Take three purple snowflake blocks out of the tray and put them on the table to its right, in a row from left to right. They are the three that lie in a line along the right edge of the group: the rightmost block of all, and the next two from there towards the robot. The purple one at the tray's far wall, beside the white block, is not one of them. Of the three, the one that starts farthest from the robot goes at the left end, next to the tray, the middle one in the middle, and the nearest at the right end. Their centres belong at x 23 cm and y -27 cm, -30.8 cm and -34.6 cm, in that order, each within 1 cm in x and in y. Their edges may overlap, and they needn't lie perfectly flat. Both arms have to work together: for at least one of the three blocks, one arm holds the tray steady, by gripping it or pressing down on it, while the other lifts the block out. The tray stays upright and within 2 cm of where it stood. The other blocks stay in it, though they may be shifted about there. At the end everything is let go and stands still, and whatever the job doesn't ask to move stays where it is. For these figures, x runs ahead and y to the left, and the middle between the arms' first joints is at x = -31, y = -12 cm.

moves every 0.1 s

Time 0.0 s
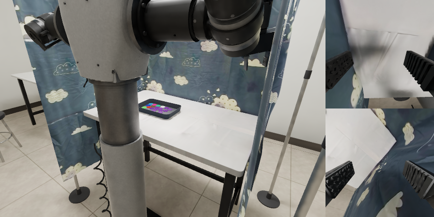C523 R605533449517596524598481507080e531408411 L437593570502600498582498443080e423570503

R499502504e501501501
R497507517502497499500e503503505 L502499498
R491516533504495498500e506507511 L503499498
R484525546505494498500e508511516 L502499499
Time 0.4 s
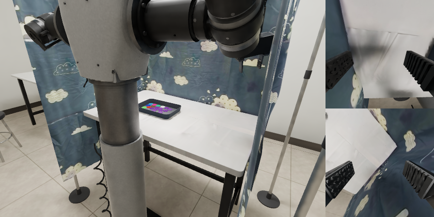C523 R601538459517594529597479511080e532410414 L437593570502600498582498443080e423570503

R474533556506492498500e511514521
R464539563507493499500e513518524
R453544567508494500500e515522527
R443546565509495501500e517525529
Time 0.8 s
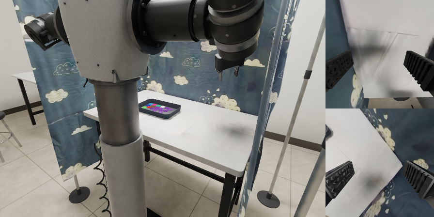C523 R588552483517590540595475516080e537416423 L437593570502600498582498443080e423570503

R434547560508498503500e517528529
R428546551506502505500e518531529
R423543541504505507500e518534528
R423539530502507508500e517535527
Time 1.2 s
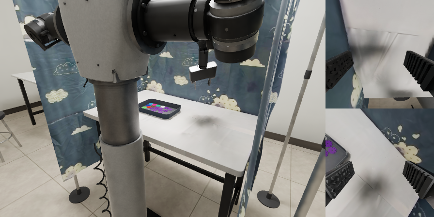C523 R555572507514586549597479509080e545431436 L437593570502600498582498443080e423570503

R425536519498509508500e519537525
R427532507495511509500e516538523
R432526498492511509500e514537520
R436521491490511509500e513535517
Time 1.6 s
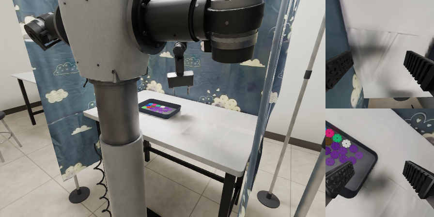C523 R526584508511592538599490494080e551446445 L437593570502600498582498443080e423570503

R445516487489510509500e511533514
R452511485489508509500e510529511
R462506487491506507500e508524508
R472503490493504505500e505518506
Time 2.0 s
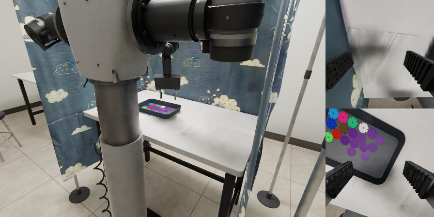C523 R508588502505597523599499484080e555456449 L437593570502600498582498443080e423570503

R485502495496502503500e502510503
R496501499e501504501
hold
R502499503
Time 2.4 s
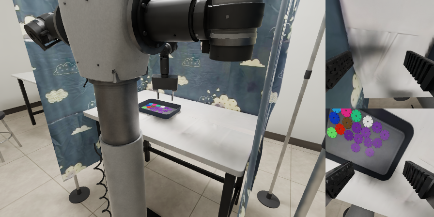C523 R505588500503598520599501483080e556459450 L437593570502600498582498443080e423570503

R502499503
R502500502
R502500502
R502499503
R502499503
R502499502
R502500502
R501500501
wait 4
L503500500e499501500
L510499501502500499500e495502502
L519498503503499497500e490504504
L527499500503499497500e486506507
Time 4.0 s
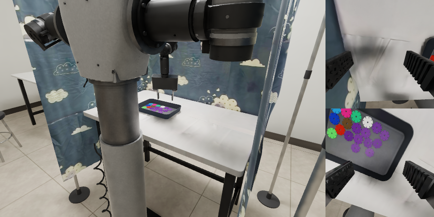C523 R505588500503598520599501483080e556459450 L445592570505600501583496444080e421571504

L532500496503500497500e483507508
L536503488501501496500e481507509
L536506480499501497500e480507509
L533510473498501498500e480507508
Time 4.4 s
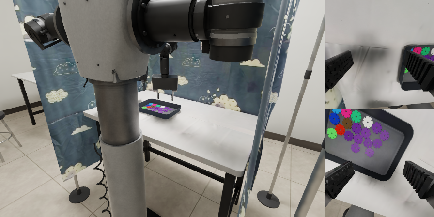C523 R505588500503598520599501483080e556459450 L461593563511599501583491444080e414574508

L529512467496501499500e480507507
L523514464495501500500e482506507
L516513466495501501500e484505505
L509512472496501501500e488504504
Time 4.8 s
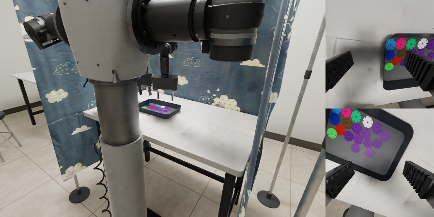C523 R505588500503598520599501483080e556459450 L471598549512599493582486445080e407576510

L504508483e492502502
L500503494e497501501
hold
hold
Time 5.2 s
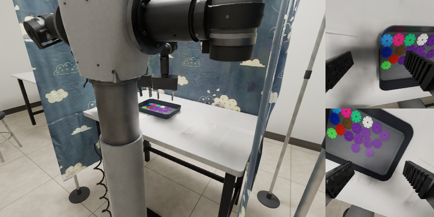C523 R505588500503598520599501483080e556459450 L472599546512599493582486445080e405577510

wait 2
L502511499e499502497
L504531497e494507489
L503535496e493508488
L500519496e497504494
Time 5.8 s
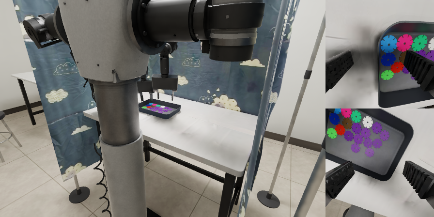C523 R505588500503598520599501483080e556459450 L473609545512599493582486445080e403579507

L499505498
hold
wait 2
R501500500500500500495 L500500500499500501495
R500500500500500500495 L500500500499500501495
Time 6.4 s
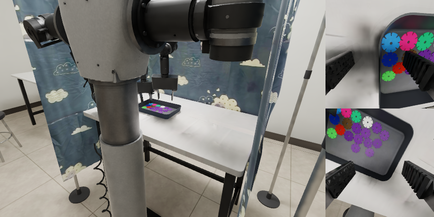C523 R505588500503598520599501483076e556459450 L472610545511599492582486445076e403579507

R500500501500500500490 L500500500500500500490
R500500500500500500490e508508501 L500500500500500500490
R500500500500500500490e510510501 L500500500500500500490
R497500499499500501490 L500500501500500500490e494499506
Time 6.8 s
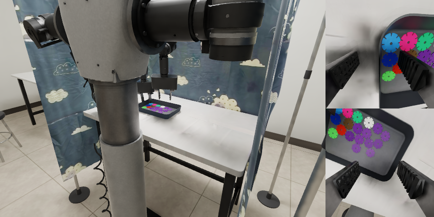C523 R504588501503598521599500484061e557461451 L472610545511599492582487445061e403579507

R499500500499501500490 L500500500500500500490e494499507
R500500500500500500490 L499500502501500500490
R500500500500500500490e508507501 L500500501500500500490
R500500500500500500491e509509501 L500500500500500500490
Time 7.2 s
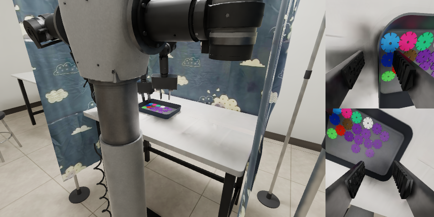C523 R504588501504598520599500483044e559462451 L473610545511599492582486445045e401579508

R498501500500500501495 L500500500500500500490
L500500500500500500490
L500500500500500500490
L500500500500500500490
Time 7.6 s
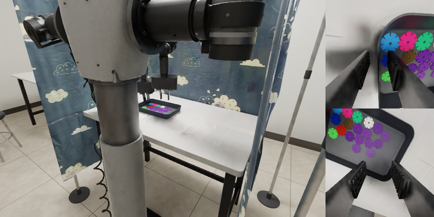C523 R504588501503598520599500483039e560464451 L473610545511599492582486445025e401579508

L500500500500499500490
L500500500500499500490
L500500500500500500491
L500500500500500500493
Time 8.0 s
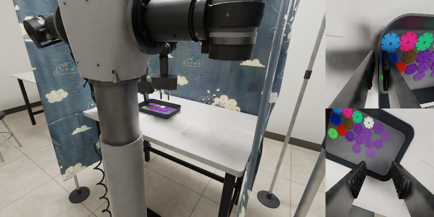C523 R504588501503598520599500483039e560464451 L473610545511599492582486445009e401579508

L500500501500500500495
L500500501500500500495
hold
hold
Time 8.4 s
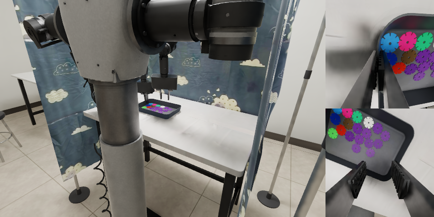C523 R504588501503598520599500483039e560464451 L473610545511599492582486445003e401579508

hold
R497504503e500507502 L500500500500500500505
R490515512500501501500e500528507
R484529521499503502500e498552511
R482541520497505502500e495568510
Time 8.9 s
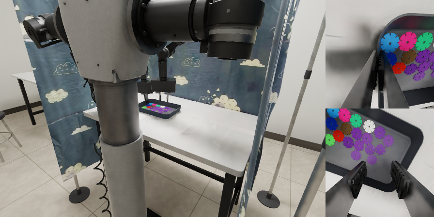C523 R502596508504598520598500480039e560478453 L473610545511599492582486445003e401579508

R483547513495506502500e492571507
R488545504494506502500e491562502
R492532498495505502500e493541499
R495514497498502501500e497517499
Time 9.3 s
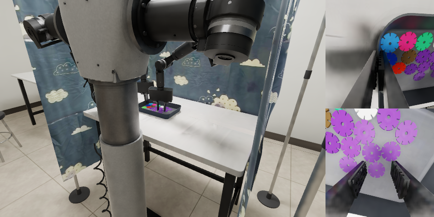C523 R499611510503599513596500473039e557499455 L473610545511599492582486445003e401579508

R497503499
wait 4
R499500500
R499501500
R498502500
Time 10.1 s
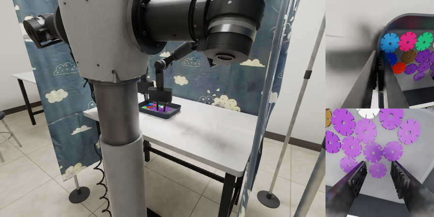C523 R498611510503599513596500473039e557500455 L473610545511599492582486445003e401579508

R499501500
R499501500
R500502500
hold
R500502500
R500502500e497496501
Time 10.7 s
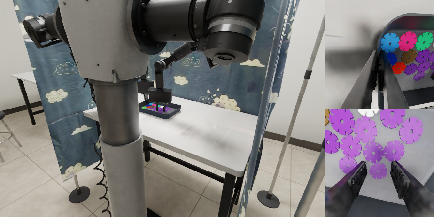C523 R498613510503599513596500472039e556501455 L473610545511599492582486445003e401579508

R500502500e497495501
R501501501
R500502500
R500502500
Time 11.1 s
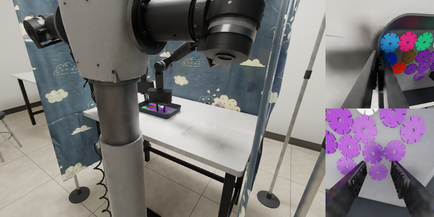C523 R498613510504599513596500472039e555500455 L473610545511599492582486445003e401579508

R500502500
hold
R500502499
R500502499
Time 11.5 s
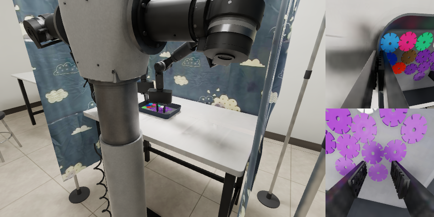C523 R498614510503599513596500472039e555500455 L473610545511599492582486445003e401579508

R500502500
hold
R500500500
hold
R500499500
R500498499
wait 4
R500501500500500500495
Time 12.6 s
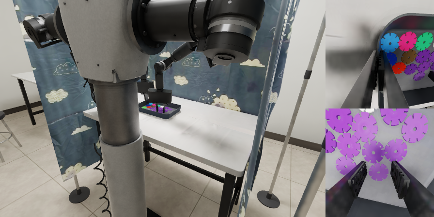C523 R498614510503599513596500473039e555500455 L473610545511599492582486445003e401579508

R500501499500500500495
R500502499
R500502500
R500501500500500500495
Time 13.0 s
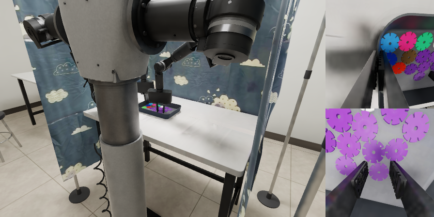C523 R497614510503599513596500473033e555500455 L473610545511599492582486445003e401579508

R500501500500500500495
R500501500500500500494
R501501501500500500494
R500500500500500500494
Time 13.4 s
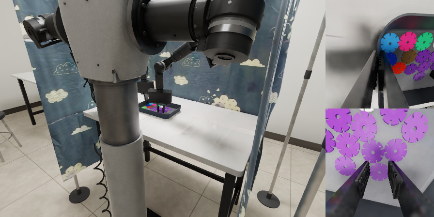C523 R498614510504599513596500473029e555500455 L473610545511599492582486445003e401579508

R500500500500500500495
R500500500500500500495
R500494499500500500507
R499488499
R507477500500495500500
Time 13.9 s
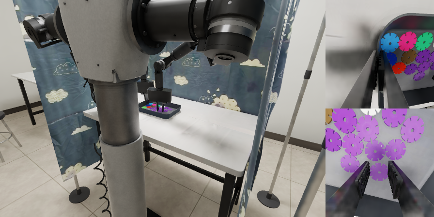C523 R497610510503599513597500475029e557497455 L473610545511599492582486445003e401579508

R514469498500489500500
R528467497501486500500
R537467494501484500500
R544465493500483500500e543464485
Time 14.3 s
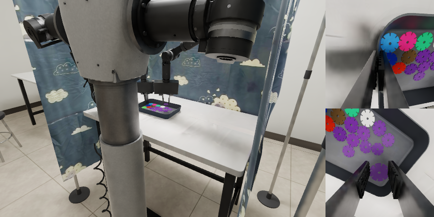C523 R508597507499599513600501499029e570487452 L473610545511599492582486445003e401579508

R546464493500483500500e542461482
R531478498501492499500
R511494501
R501501500
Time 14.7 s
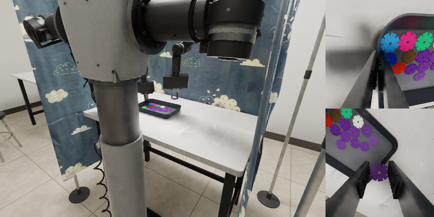C523 R519589506498599514600500509029e580479448 L473610545511599492582486445003e401579508

R500502500
R500500500
R500500500
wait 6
R499501499e500500500
R499502495499498501500e500499500
R498504491497497501500e500497500
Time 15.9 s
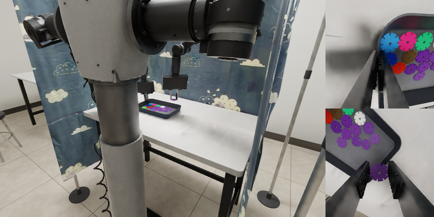C523 R517590504497599512599502511029e580479448 L473610545511599492582486445003e401579508

R499507487496496501500e499497500
R498509484495494502500e499496500
R499510481494494503500e499495500
R499511479494494503500e499494499
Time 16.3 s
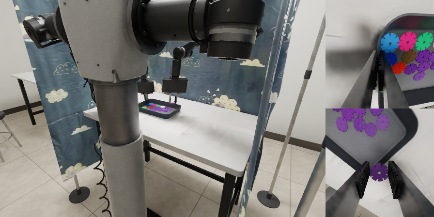C523 R515594496492600504598507520029e579477448 L473610545511599492582486445003e401579508

R500511478494494504500e498493499
R502512478494494504500e499493499
R505512480494494504500e498493499
R506511481495495505500e498492499
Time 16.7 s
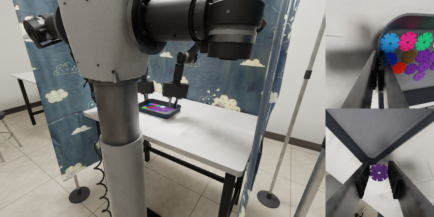C523 R514598488485599494595516528029e578474448 L473610545511599492582486445003e401579508

R510511485497497504500e499491498
R513512488497497504500e499492498
R516512491498498504500e498492498
R520512495500499503500e499492498
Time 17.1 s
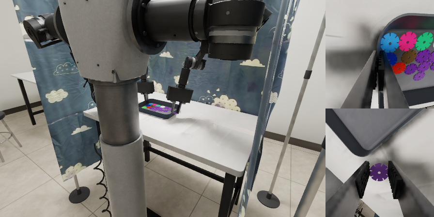C523 R519604483477597489591525532029e577471447 L473610545511599492582486445003e401579508

R526512498502500501500e499492498
R530511502503501500500e500492497
R534510505503501499500e500492497
R538510507504502498500e499492498
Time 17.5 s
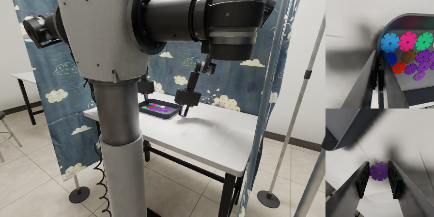C523 R531609484476597494591525533029e577468446 L473610545511599492582486445003e401579508

R543509508505503497500e500492497
R547508509505503496500e501493497
R549506509505503495500e500494497
R549505508506502494500e500494497
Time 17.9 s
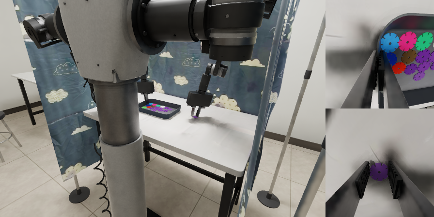C523 R551612489481598504594517531029e577465445 L473610545511599492582486445003e401579508

R548503507505502493500e500494497
R546501505504503493500e501495498
R542499505504502494500e501496498
R537499503503502494500e500496498
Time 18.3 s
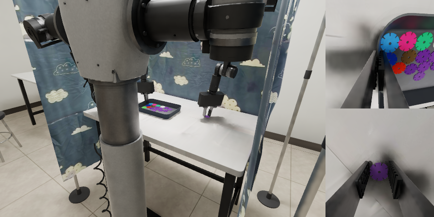C523 R569612492491599511596505529029e577463444 L473610545511599492582486445003e401579508

R531499502502501495500e500497499
R522499501501501497500e500498499
R513499501501501498500e501499499
R505499500e501499499
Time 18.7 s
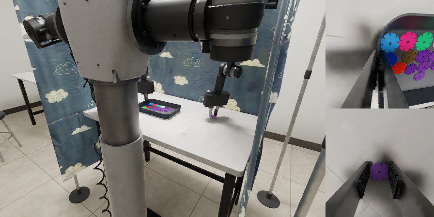C523 R577612492495599513596501528029e577462444 L473610545511599492582486445003e401579508

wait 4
R500501500
R500502500
hold
R500502500
R500502500
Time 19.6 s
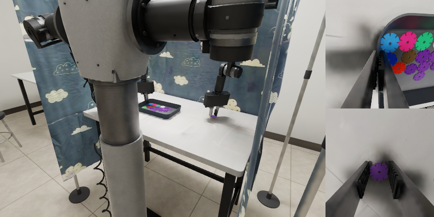C523 R577613492495599513596501528029e577463444 L473610545511599492582486445003e401579508

hold
R500502500
R500502500
hold
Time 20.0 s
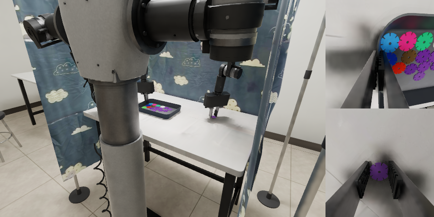C523 R577613492495599513596501528029e578463444 L473610545511599492582486445003e401579508

hold
R500501500
hold
R500501500
hold
R500501501
R500501501
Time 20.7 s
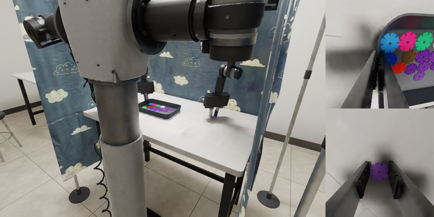C523 R577614492495599513596501528029e578464444 L473610545511599492582486445003e401579508

R500502500
hold
hold
hold
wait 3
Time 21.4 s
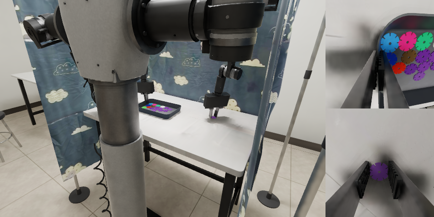C523 R577614492495599513596501528029e578464444 L473610545511599492582486445003e401579508

R500499500500500500514
R500499500500500500510
R500499500
R500498500
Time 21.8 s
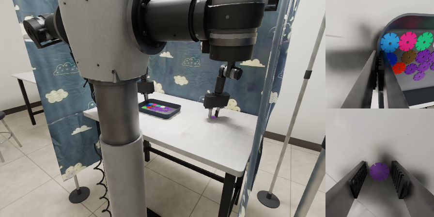C523 R577614492495599513596501528039e578464444 L473610545511599492582486445003e401579508

R500493500
R500488500
R494477503500495500500
R487467505500490500500
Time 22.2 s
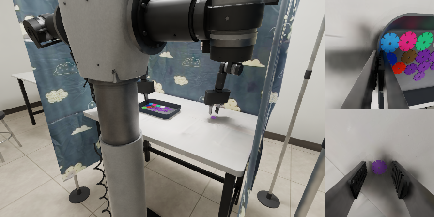C523 R577607492495599512595501532039e576458443 L473610545511599492582486445003e401579508

R476464509500486499500
R467464512500483499500
R461463514500481499500
R459462515500481499500
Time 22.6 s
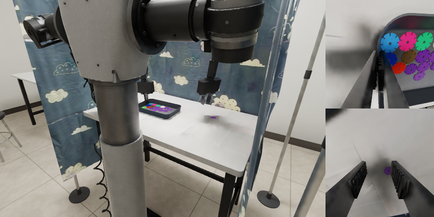C523 R562592496492599510583501555039e567448442 L473610545511599492582486445003e401579508

R477478510501490499500
R494493504e501496498
Re505500499
hold
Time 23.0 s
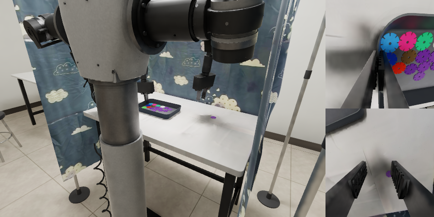C523 R558588498493599510579500561039e563444441 L473610545511599492582486445003e401579508

hold
hold
R497501500500499501500e501502501
R490505501499496501500e501506503
R479509502498492501500e500511506
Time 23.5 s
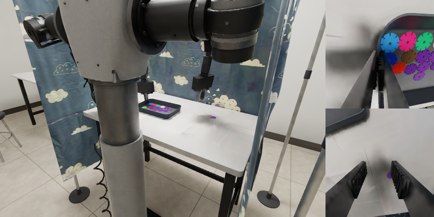C523 R555589498492599509577501564039e564446442 L473610545511599492582486445003e401579508

R468511504498489502500e499515508
R460514504498487503500e498519510
R455516504498484503500e498523511
R452516505498482503500e498527512
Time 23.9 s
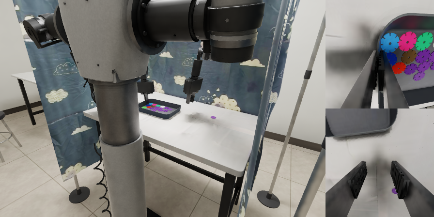C523 R539595500487599503560505580039e563454446 L473610545511599492582486445003e401579508

R450516507498482503500e497530513
R451516507499483503500e496532512
R452516508500483503500e495533511
R457515510501485502500e494535511
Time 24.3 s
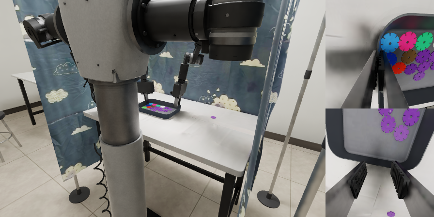C523 R520601503484599499537507593039e562468451 L473610545511599492582486445003e401579508

R460514511502487501500e494535509
R466513512502488500500e494535508
R471513513502490500500e493535507
R476513513502493500500e493533505
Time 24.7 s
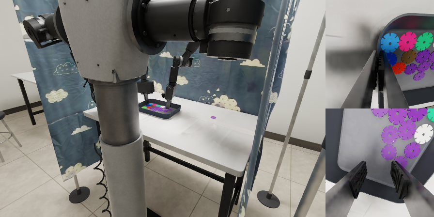C523 R509606508486599499522504598039e560480454 L473610545511599492582486445003e401579508

R482512512501494499500e492530504
R487511511501496499500e493527503
R489510509502498499500e494523502
R493509507501498499500e495518501
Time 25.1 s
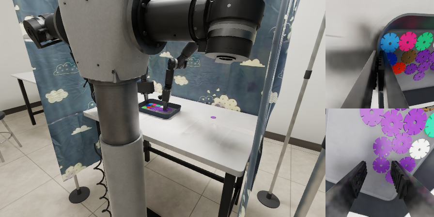C523 R504611514489599501515500599039e557491455 L473610545511599492582486445003e401579508

R495507504e495514501
R497504502e497508500
R498501501e499503500
hold
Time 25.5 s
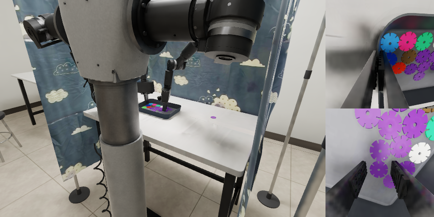C523 R503612515489599501514501599039e556495455 L473610545511599492582486445003e401579508

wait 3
R501501499500500499500
R502502499
R501501499501500499500
R500501499
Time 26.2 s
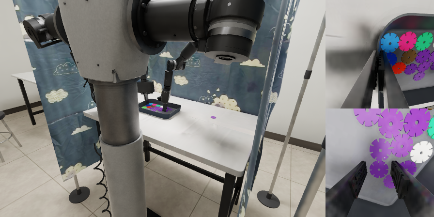C523 R504613514490599502514500599039e556495455 L473610545511599492582486445003e401579508

R501501499
R501502500
hold
R500501500e503507499
R500502499e504508499
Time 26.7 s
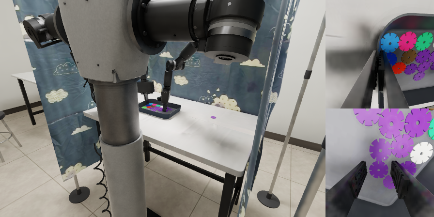C523 R504613515491600502513499599039e556495455 L473610545511599492582486445003e401579508

R498502499
R499502500
R500502500
hold
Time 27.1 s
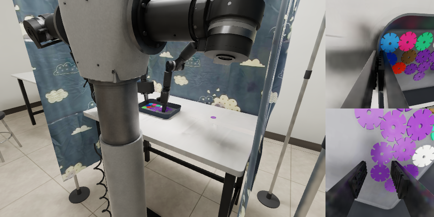C523 R502614514490599502514500599039e556497455 L473610545511599492582486445003e401579508

R500502500
R500502500
R500502499
R500500500
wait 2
R500499499
R500498499
hold
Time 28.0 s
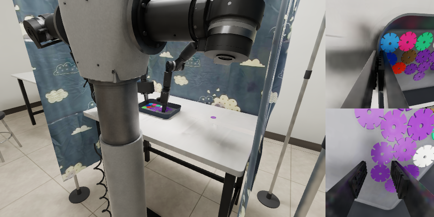C523 R502614514490599502514500599039e556497455 L473610545511599492582486445003e401579508

hold
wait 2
R502500500500500500495
R504501499500500500495
R503502500
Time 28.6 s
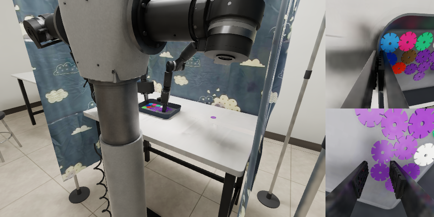C523 R503614514490599502514500599034e557497455 L473610545511599492582486445003e401579508

R501502500
R500501500500500500495
R500500500500500500495
R500500500500500500494
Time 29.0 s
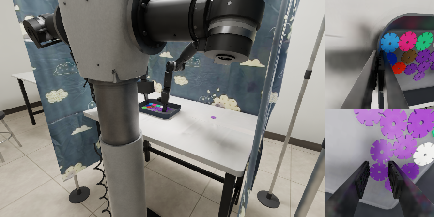C523 R503614514490599502514499599030e557497455 L473610545511599492582486445003e401579508

R500500500500500500494
R500500500500500500494
R500500500500500500495
R500500500500500500495
R500496500500500500507
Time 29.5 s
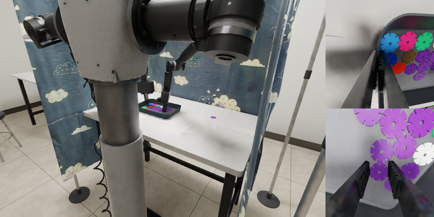C523 R503614514490599502514499599029e557497455 L473610545511599492582486445003e401579508

R500490500
R507478498500505500500
R514469497500510500500e522476496
R527466495500514500500e532472492
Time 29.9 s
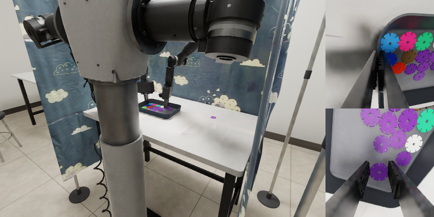C523 R507605512490599502524500597029e563489454 L473610545511599492582486445003e401579508

R535466492500517501500
R543465491500518500500
R545463491501518499500
R528478496501510499500
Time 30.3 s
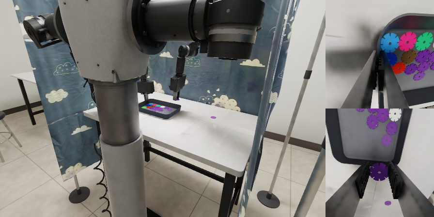C523 R523591509491599505548500588029e576475448 L473610545511599492582486445003e401579508

R510494500
hold
R500502500
R500500500
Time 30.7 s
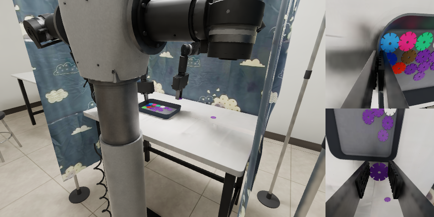C523 R525591509491599505550500587029e578474447 L473610545511599492582486445003e401579508

R500500500
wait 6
R500501499e500500500
R501504495499499501500e500499500
R503508490497498502500e500497499
R506512487497498502500e499496499
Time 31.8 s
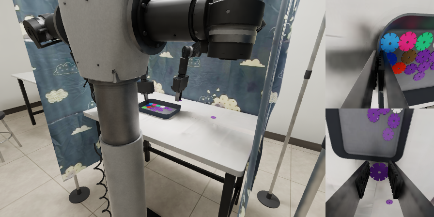C523 R524593506488599502547503588029e578473447 L473610545511599492582486445003e401579508

R510515485497498502500e499496499
R514516484496498502500e499495499
R519517485497499502500e500495498
R524518487498500502500e500494498
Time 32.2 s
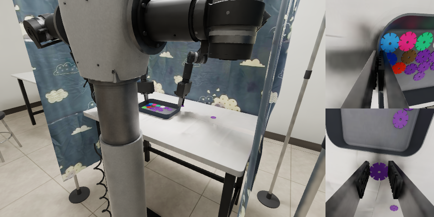C523 R528599500484599498544509589029e577472447 L473610545511599492582486445003e401579508

R530519488e500495498
R536518491500502499500e500495498
R540516493501503499500e501495497
R545515495501504498500e501495497
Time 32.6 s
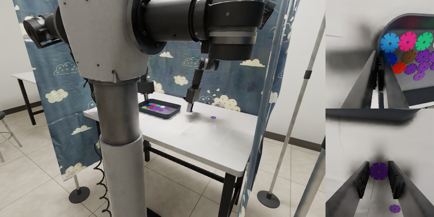C523 R541607497483598498545509589029e577469446 L473610545511599492582486445003e401579508

R548513497502504496500e501496497
R547510499503504496500e502496497
R543507499503504496500e502496498
R538505499502503496500e501497498
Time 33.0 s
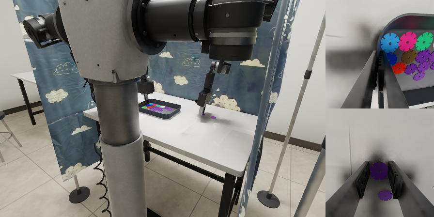C523 R560611497488599504551503586029e578468445 L473610545511599492582486445003e401579508

R529502499501502497500e501498499
R518501499501501498500e501498499
R507501499e500499499
hold
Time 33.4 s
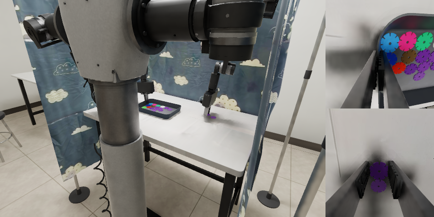C523 R568612496491599505552501585029e578467445 L473610545511599492582486445003e401579508

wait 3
R501500501
R501501501
R501502500
R501502500
R500502500
hold
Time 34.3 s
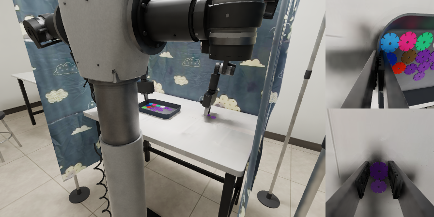C523 R568613496491599505552501585029e578468445 L473610545511599492582486445003e401579508

R500501500
R500502500
hold
R500501500
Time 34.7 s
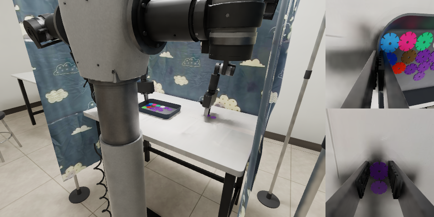C523 R568613496490599505552501585029e578468445 L473610545511599492582486445003e401579508

R501501500
R501501500
R500502500
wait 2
R500501500
R500502500
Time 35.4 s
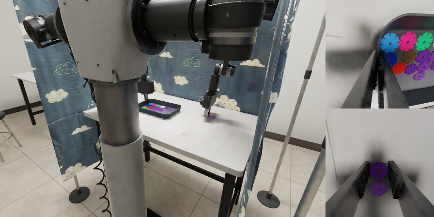C523 R568614496490599505552501585029e578469445 L473610545511599492582486445003e401579508

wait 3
R500499500
R500498499
hold
R500499501500500500514
R500499500500500500510
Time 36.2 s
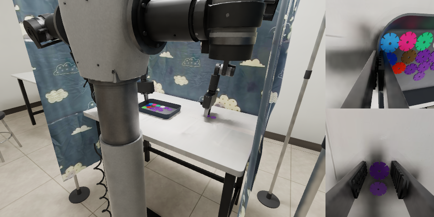C523 R568614496491599505552501585039e578469445 L473610545511599492582486445003e401579508

hold
R500498500
R500493500
R500488500
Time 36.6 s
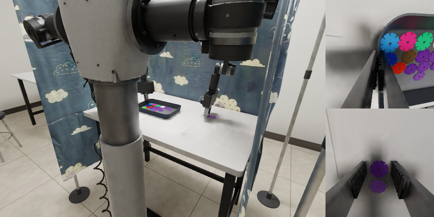C523 R569613496491599505552500585039e578468445 L473610545511599492582486445003e401579508

R494476503501504501500
R488467506503508503500
R477464512502505502500
R468465515
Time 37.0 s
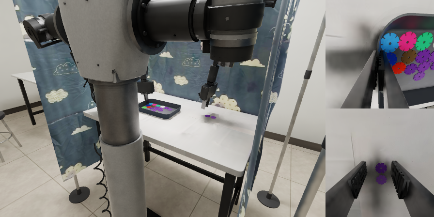C523 R563600499489599508559501580039e576457443 L473610545511599492582486445003e401579508

R479479510
R494494503
hold
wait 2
R494501503e497502502
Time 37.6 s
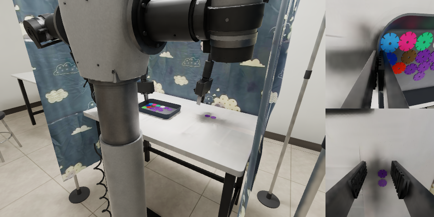C523 R558596501489599508559500581039e570455444 L473610545511599492582486445003e401579508

R477503510499498500500e492509506
R456506518499496501500e486517512
R440508524500496502500e479524515
R431509526e475528517
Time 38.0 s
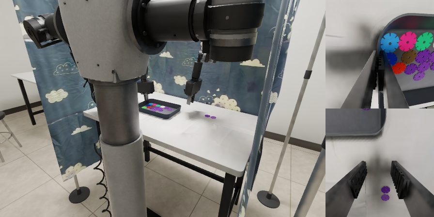C523 R540598509488599506556502583039e565461448 L473610545511599492582486445003e401579508

R429507527e472531516
R433504526500500500500e472530514
R442502522501502500500e475527511
R454501517501503501500e480520508
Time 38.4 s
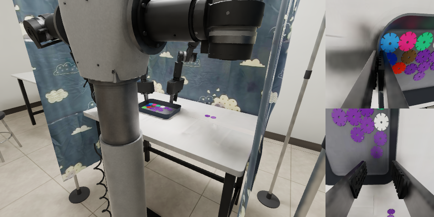C523 R517600518489599507558501582039e555472453 L473610545511599492582486445003e401579508

R472500510e487512504
R488500504e495505502
R497500500
hold
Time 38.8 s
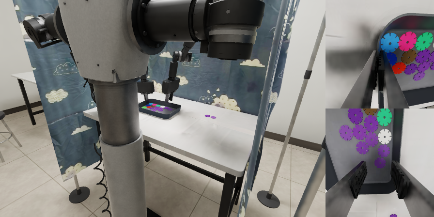C523 R510600520488599507559501581039e552476454 L473610545511599492582486445003e401579508

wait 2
R500513501e501511501
R500537501e503535503
R499543498e503540503
R497524496e502521501
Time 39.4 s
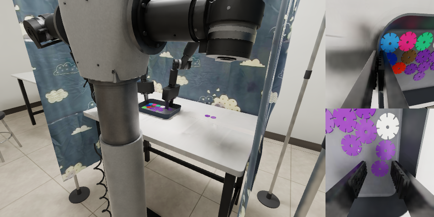C523 R510612520488599507558501581039e553486455 L473610545511599492582486445003e401579508

R498506498
hold
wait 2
R501500501501500499500
R502501501
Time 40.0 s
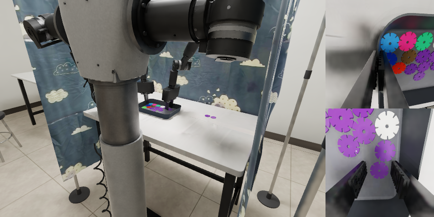C523 R511612521489599508559500581039e553487455 L473610545511599492582486445003e401579508

R502501501
R502501501
hold
R500502500
R500502500e506506500
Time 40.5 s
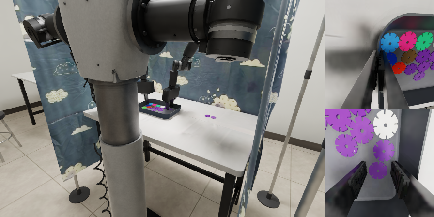C523 R511613521489599508559500581039e553488455 L473610545511599492582486445003e401579508

Re507506499
R499501500
R500502500
R500502500
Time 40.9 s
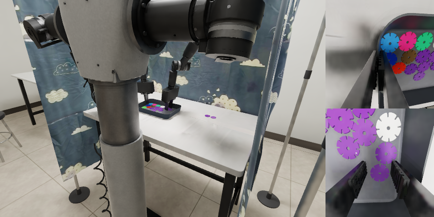C523 R510613521489599508558500581039e554489455 L473610545511599492582486445003e401579508

R500502500
hold
R500502500
R500502500e506506499
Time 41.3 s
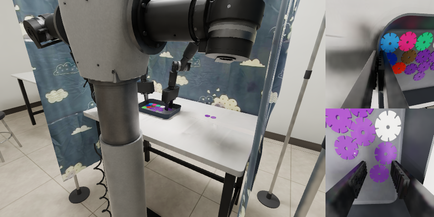C523 R510614521489599508558500581039e554490455 L473610545511599492582486445003e401579508

R500502500e506506499
R500500500
R500500500
hold
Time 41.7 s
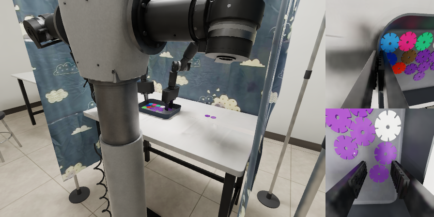C523 R510614521489599508558500581039e555491455 L473610545511599492582486445003e401579508

R499499500
R500499499
hold
R502499499500500500495
R502500498500500500495
R502502499
R501502499
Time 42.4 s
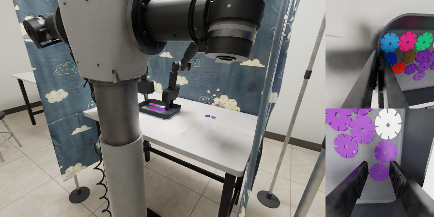C523 R510614521489599508558500581034e555491455 L473610545511599492582486445003e401579508

R500501499500500500495
R500500500500500500495
R500500500500500500494
R500500500500500500495
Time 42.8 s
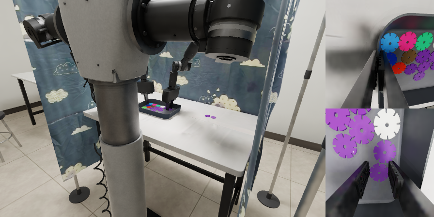C523 R511614521489599509558500581030e556491455 L473610545511599492582486445003e401579508

R501500500500500500495
R500496500500500500507
R500490500
R507478498500505500500
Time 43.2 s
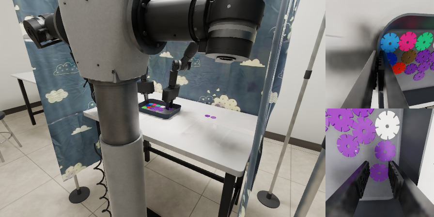C523 R511611520489599508560500580030e557488455 L473610545511599492582486445003e401579508

R513468496500510500500e519471495
R527465492500513500500e528466491
R534466489500515501500
R525480494500508499500
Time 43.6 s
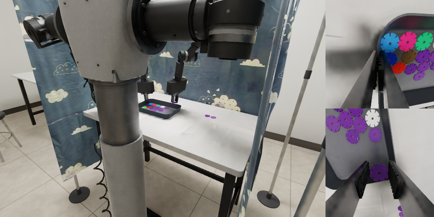C523 R521598517490599510574501567030e566475452 L473610545511599492582486445003e401579508

R509494500
R502501501
hold
hold
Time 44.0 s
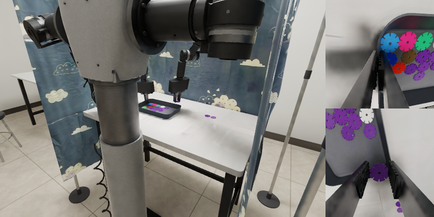C523 R523598517491599510575500567030e567474451 L473610545511599492582486445003e401579508

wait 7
R503502498e501499499
R511506493499499501500e505497498
R522511487498497502500e510495496
R535516483e514493494
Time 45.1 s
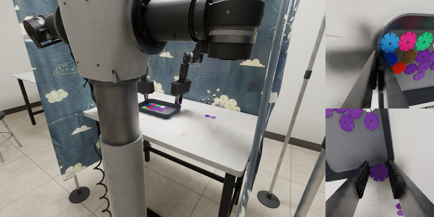C523 R527602513488599508572503570030e569473450 L473610545511599492582486445003e401579508

R548518481499500501500e517491492
R556517480500500500500e518490491
R561515481501502498500e518490490
R559512482501504497500e516492491
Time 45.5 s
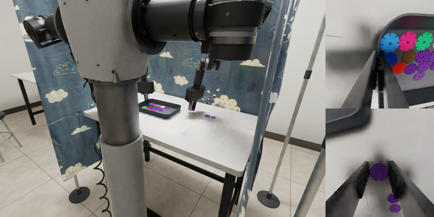C523 R549609506488599509572502569030e576470447 L473610545511599492582486445003e401579508

R551509485501504497500e512493492
R532505490e507496495
R513501496e503498498
R503500499
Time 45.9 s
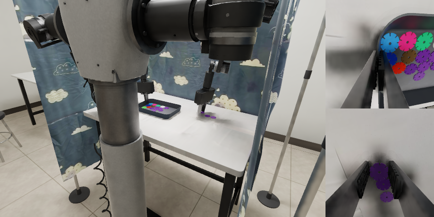C523 R561611502490599510574501567030e579468445 L473610545511599492582486445003e401579508

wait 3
R501501501
R501502501
R501502500
R501502500
R500502500
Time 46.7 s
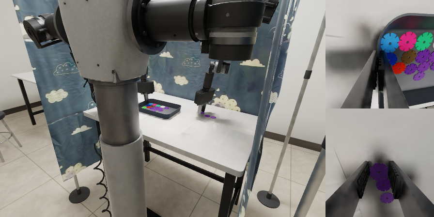C523 R561611502490599510574501567030e579469445 L473610545511599492582486445003e401579508

R500502500
R501502500
R500502500
R500502501
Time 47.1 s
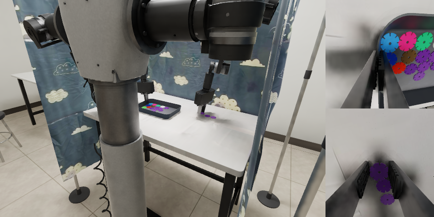C523 R561612502490599510574501567030e579469445 L473610545511599492582486445003e401579508

R500502500
hold
R500501500
R500502500
hold
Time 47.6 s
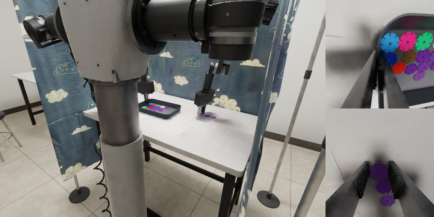C523 R561613502490599510574501567030e579470445 L473610545511599492582486445003e401579508

R500501500
R500501500
R501501500
R501502500
hold
R500501500
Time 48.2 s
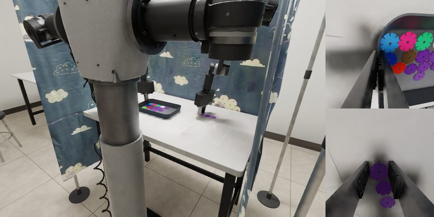C523 R561614502490599510574501567030e579471445 L473610545511599492582486445003e401579508

R500501500
R500501500
R500501500
R500501500
R500501500
R500501500
R500501500
R500500500
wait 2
R500499499
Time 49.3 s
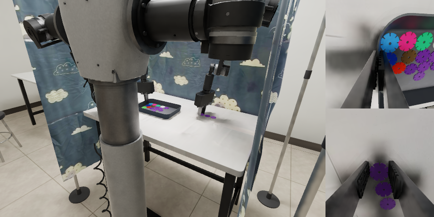C523 R561614502490599510574501567030e579471446 L473610545511599492582486445003e401579508

R500498499
R500498499
hold
hold
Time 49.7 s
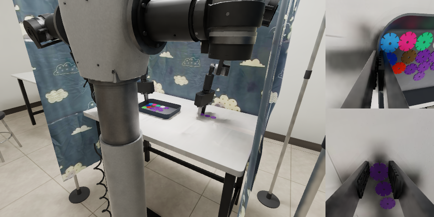C523 R561614502490599510574501567030e579471446 L473610545511599492582486445003e401579508

R500499500500500500514 L500500500500500500517
R500499500500500500509 L500500500500500500517
R500499501 L500499500500500500510
R500499500 L500498500500500500505
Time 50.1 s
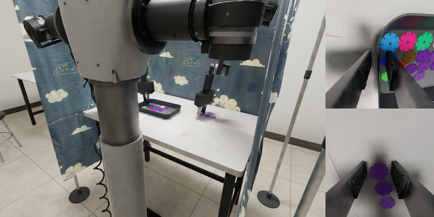C523 R561614502490599510574500567039e579470445 L473610545511599492582486445023e402579509

R500493500 L499491500500500500508
R500487500 L499486501500500500506
R499473499500500500509 L498474503500500499516
R498461498500500500509 L497463503500500499515
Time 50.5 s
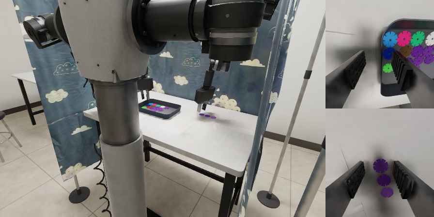C523 R561608501490599510574501568046e579466444 L471604545510599492582487445040e403578510

R488454497501500500515 L494458500501500499519e510490514
R478451496501500500512 L491456495501500499516e510490512
R486471498 L494474497
R497491502 L501493500
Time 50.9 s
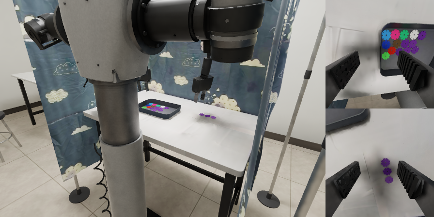C523 R555591500490599510574500567060e575451440 L468589544511599493582486445060e406574514

hold
hold
hold
hold
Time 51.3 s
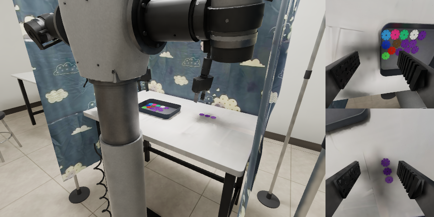C523 R555591500490599510574500567060e575451441 L468589544511599493582486445060e407574514

hold
hold
hold
hold
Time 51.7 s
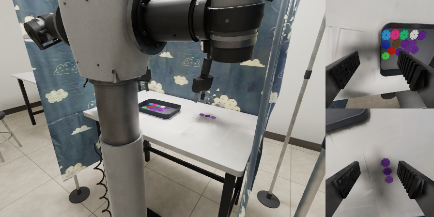C523 R555591500490599510574500567060e575451441 L468589544511599493582486445060e407574514

hold
hold
hold
hold
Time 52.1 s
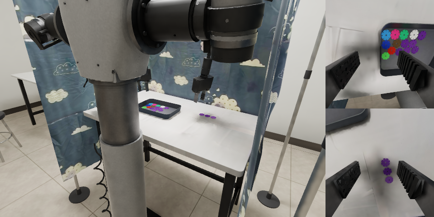C523 R555591500490599510574500567060e575451441 L468589544511599493582486445060e407574514

done
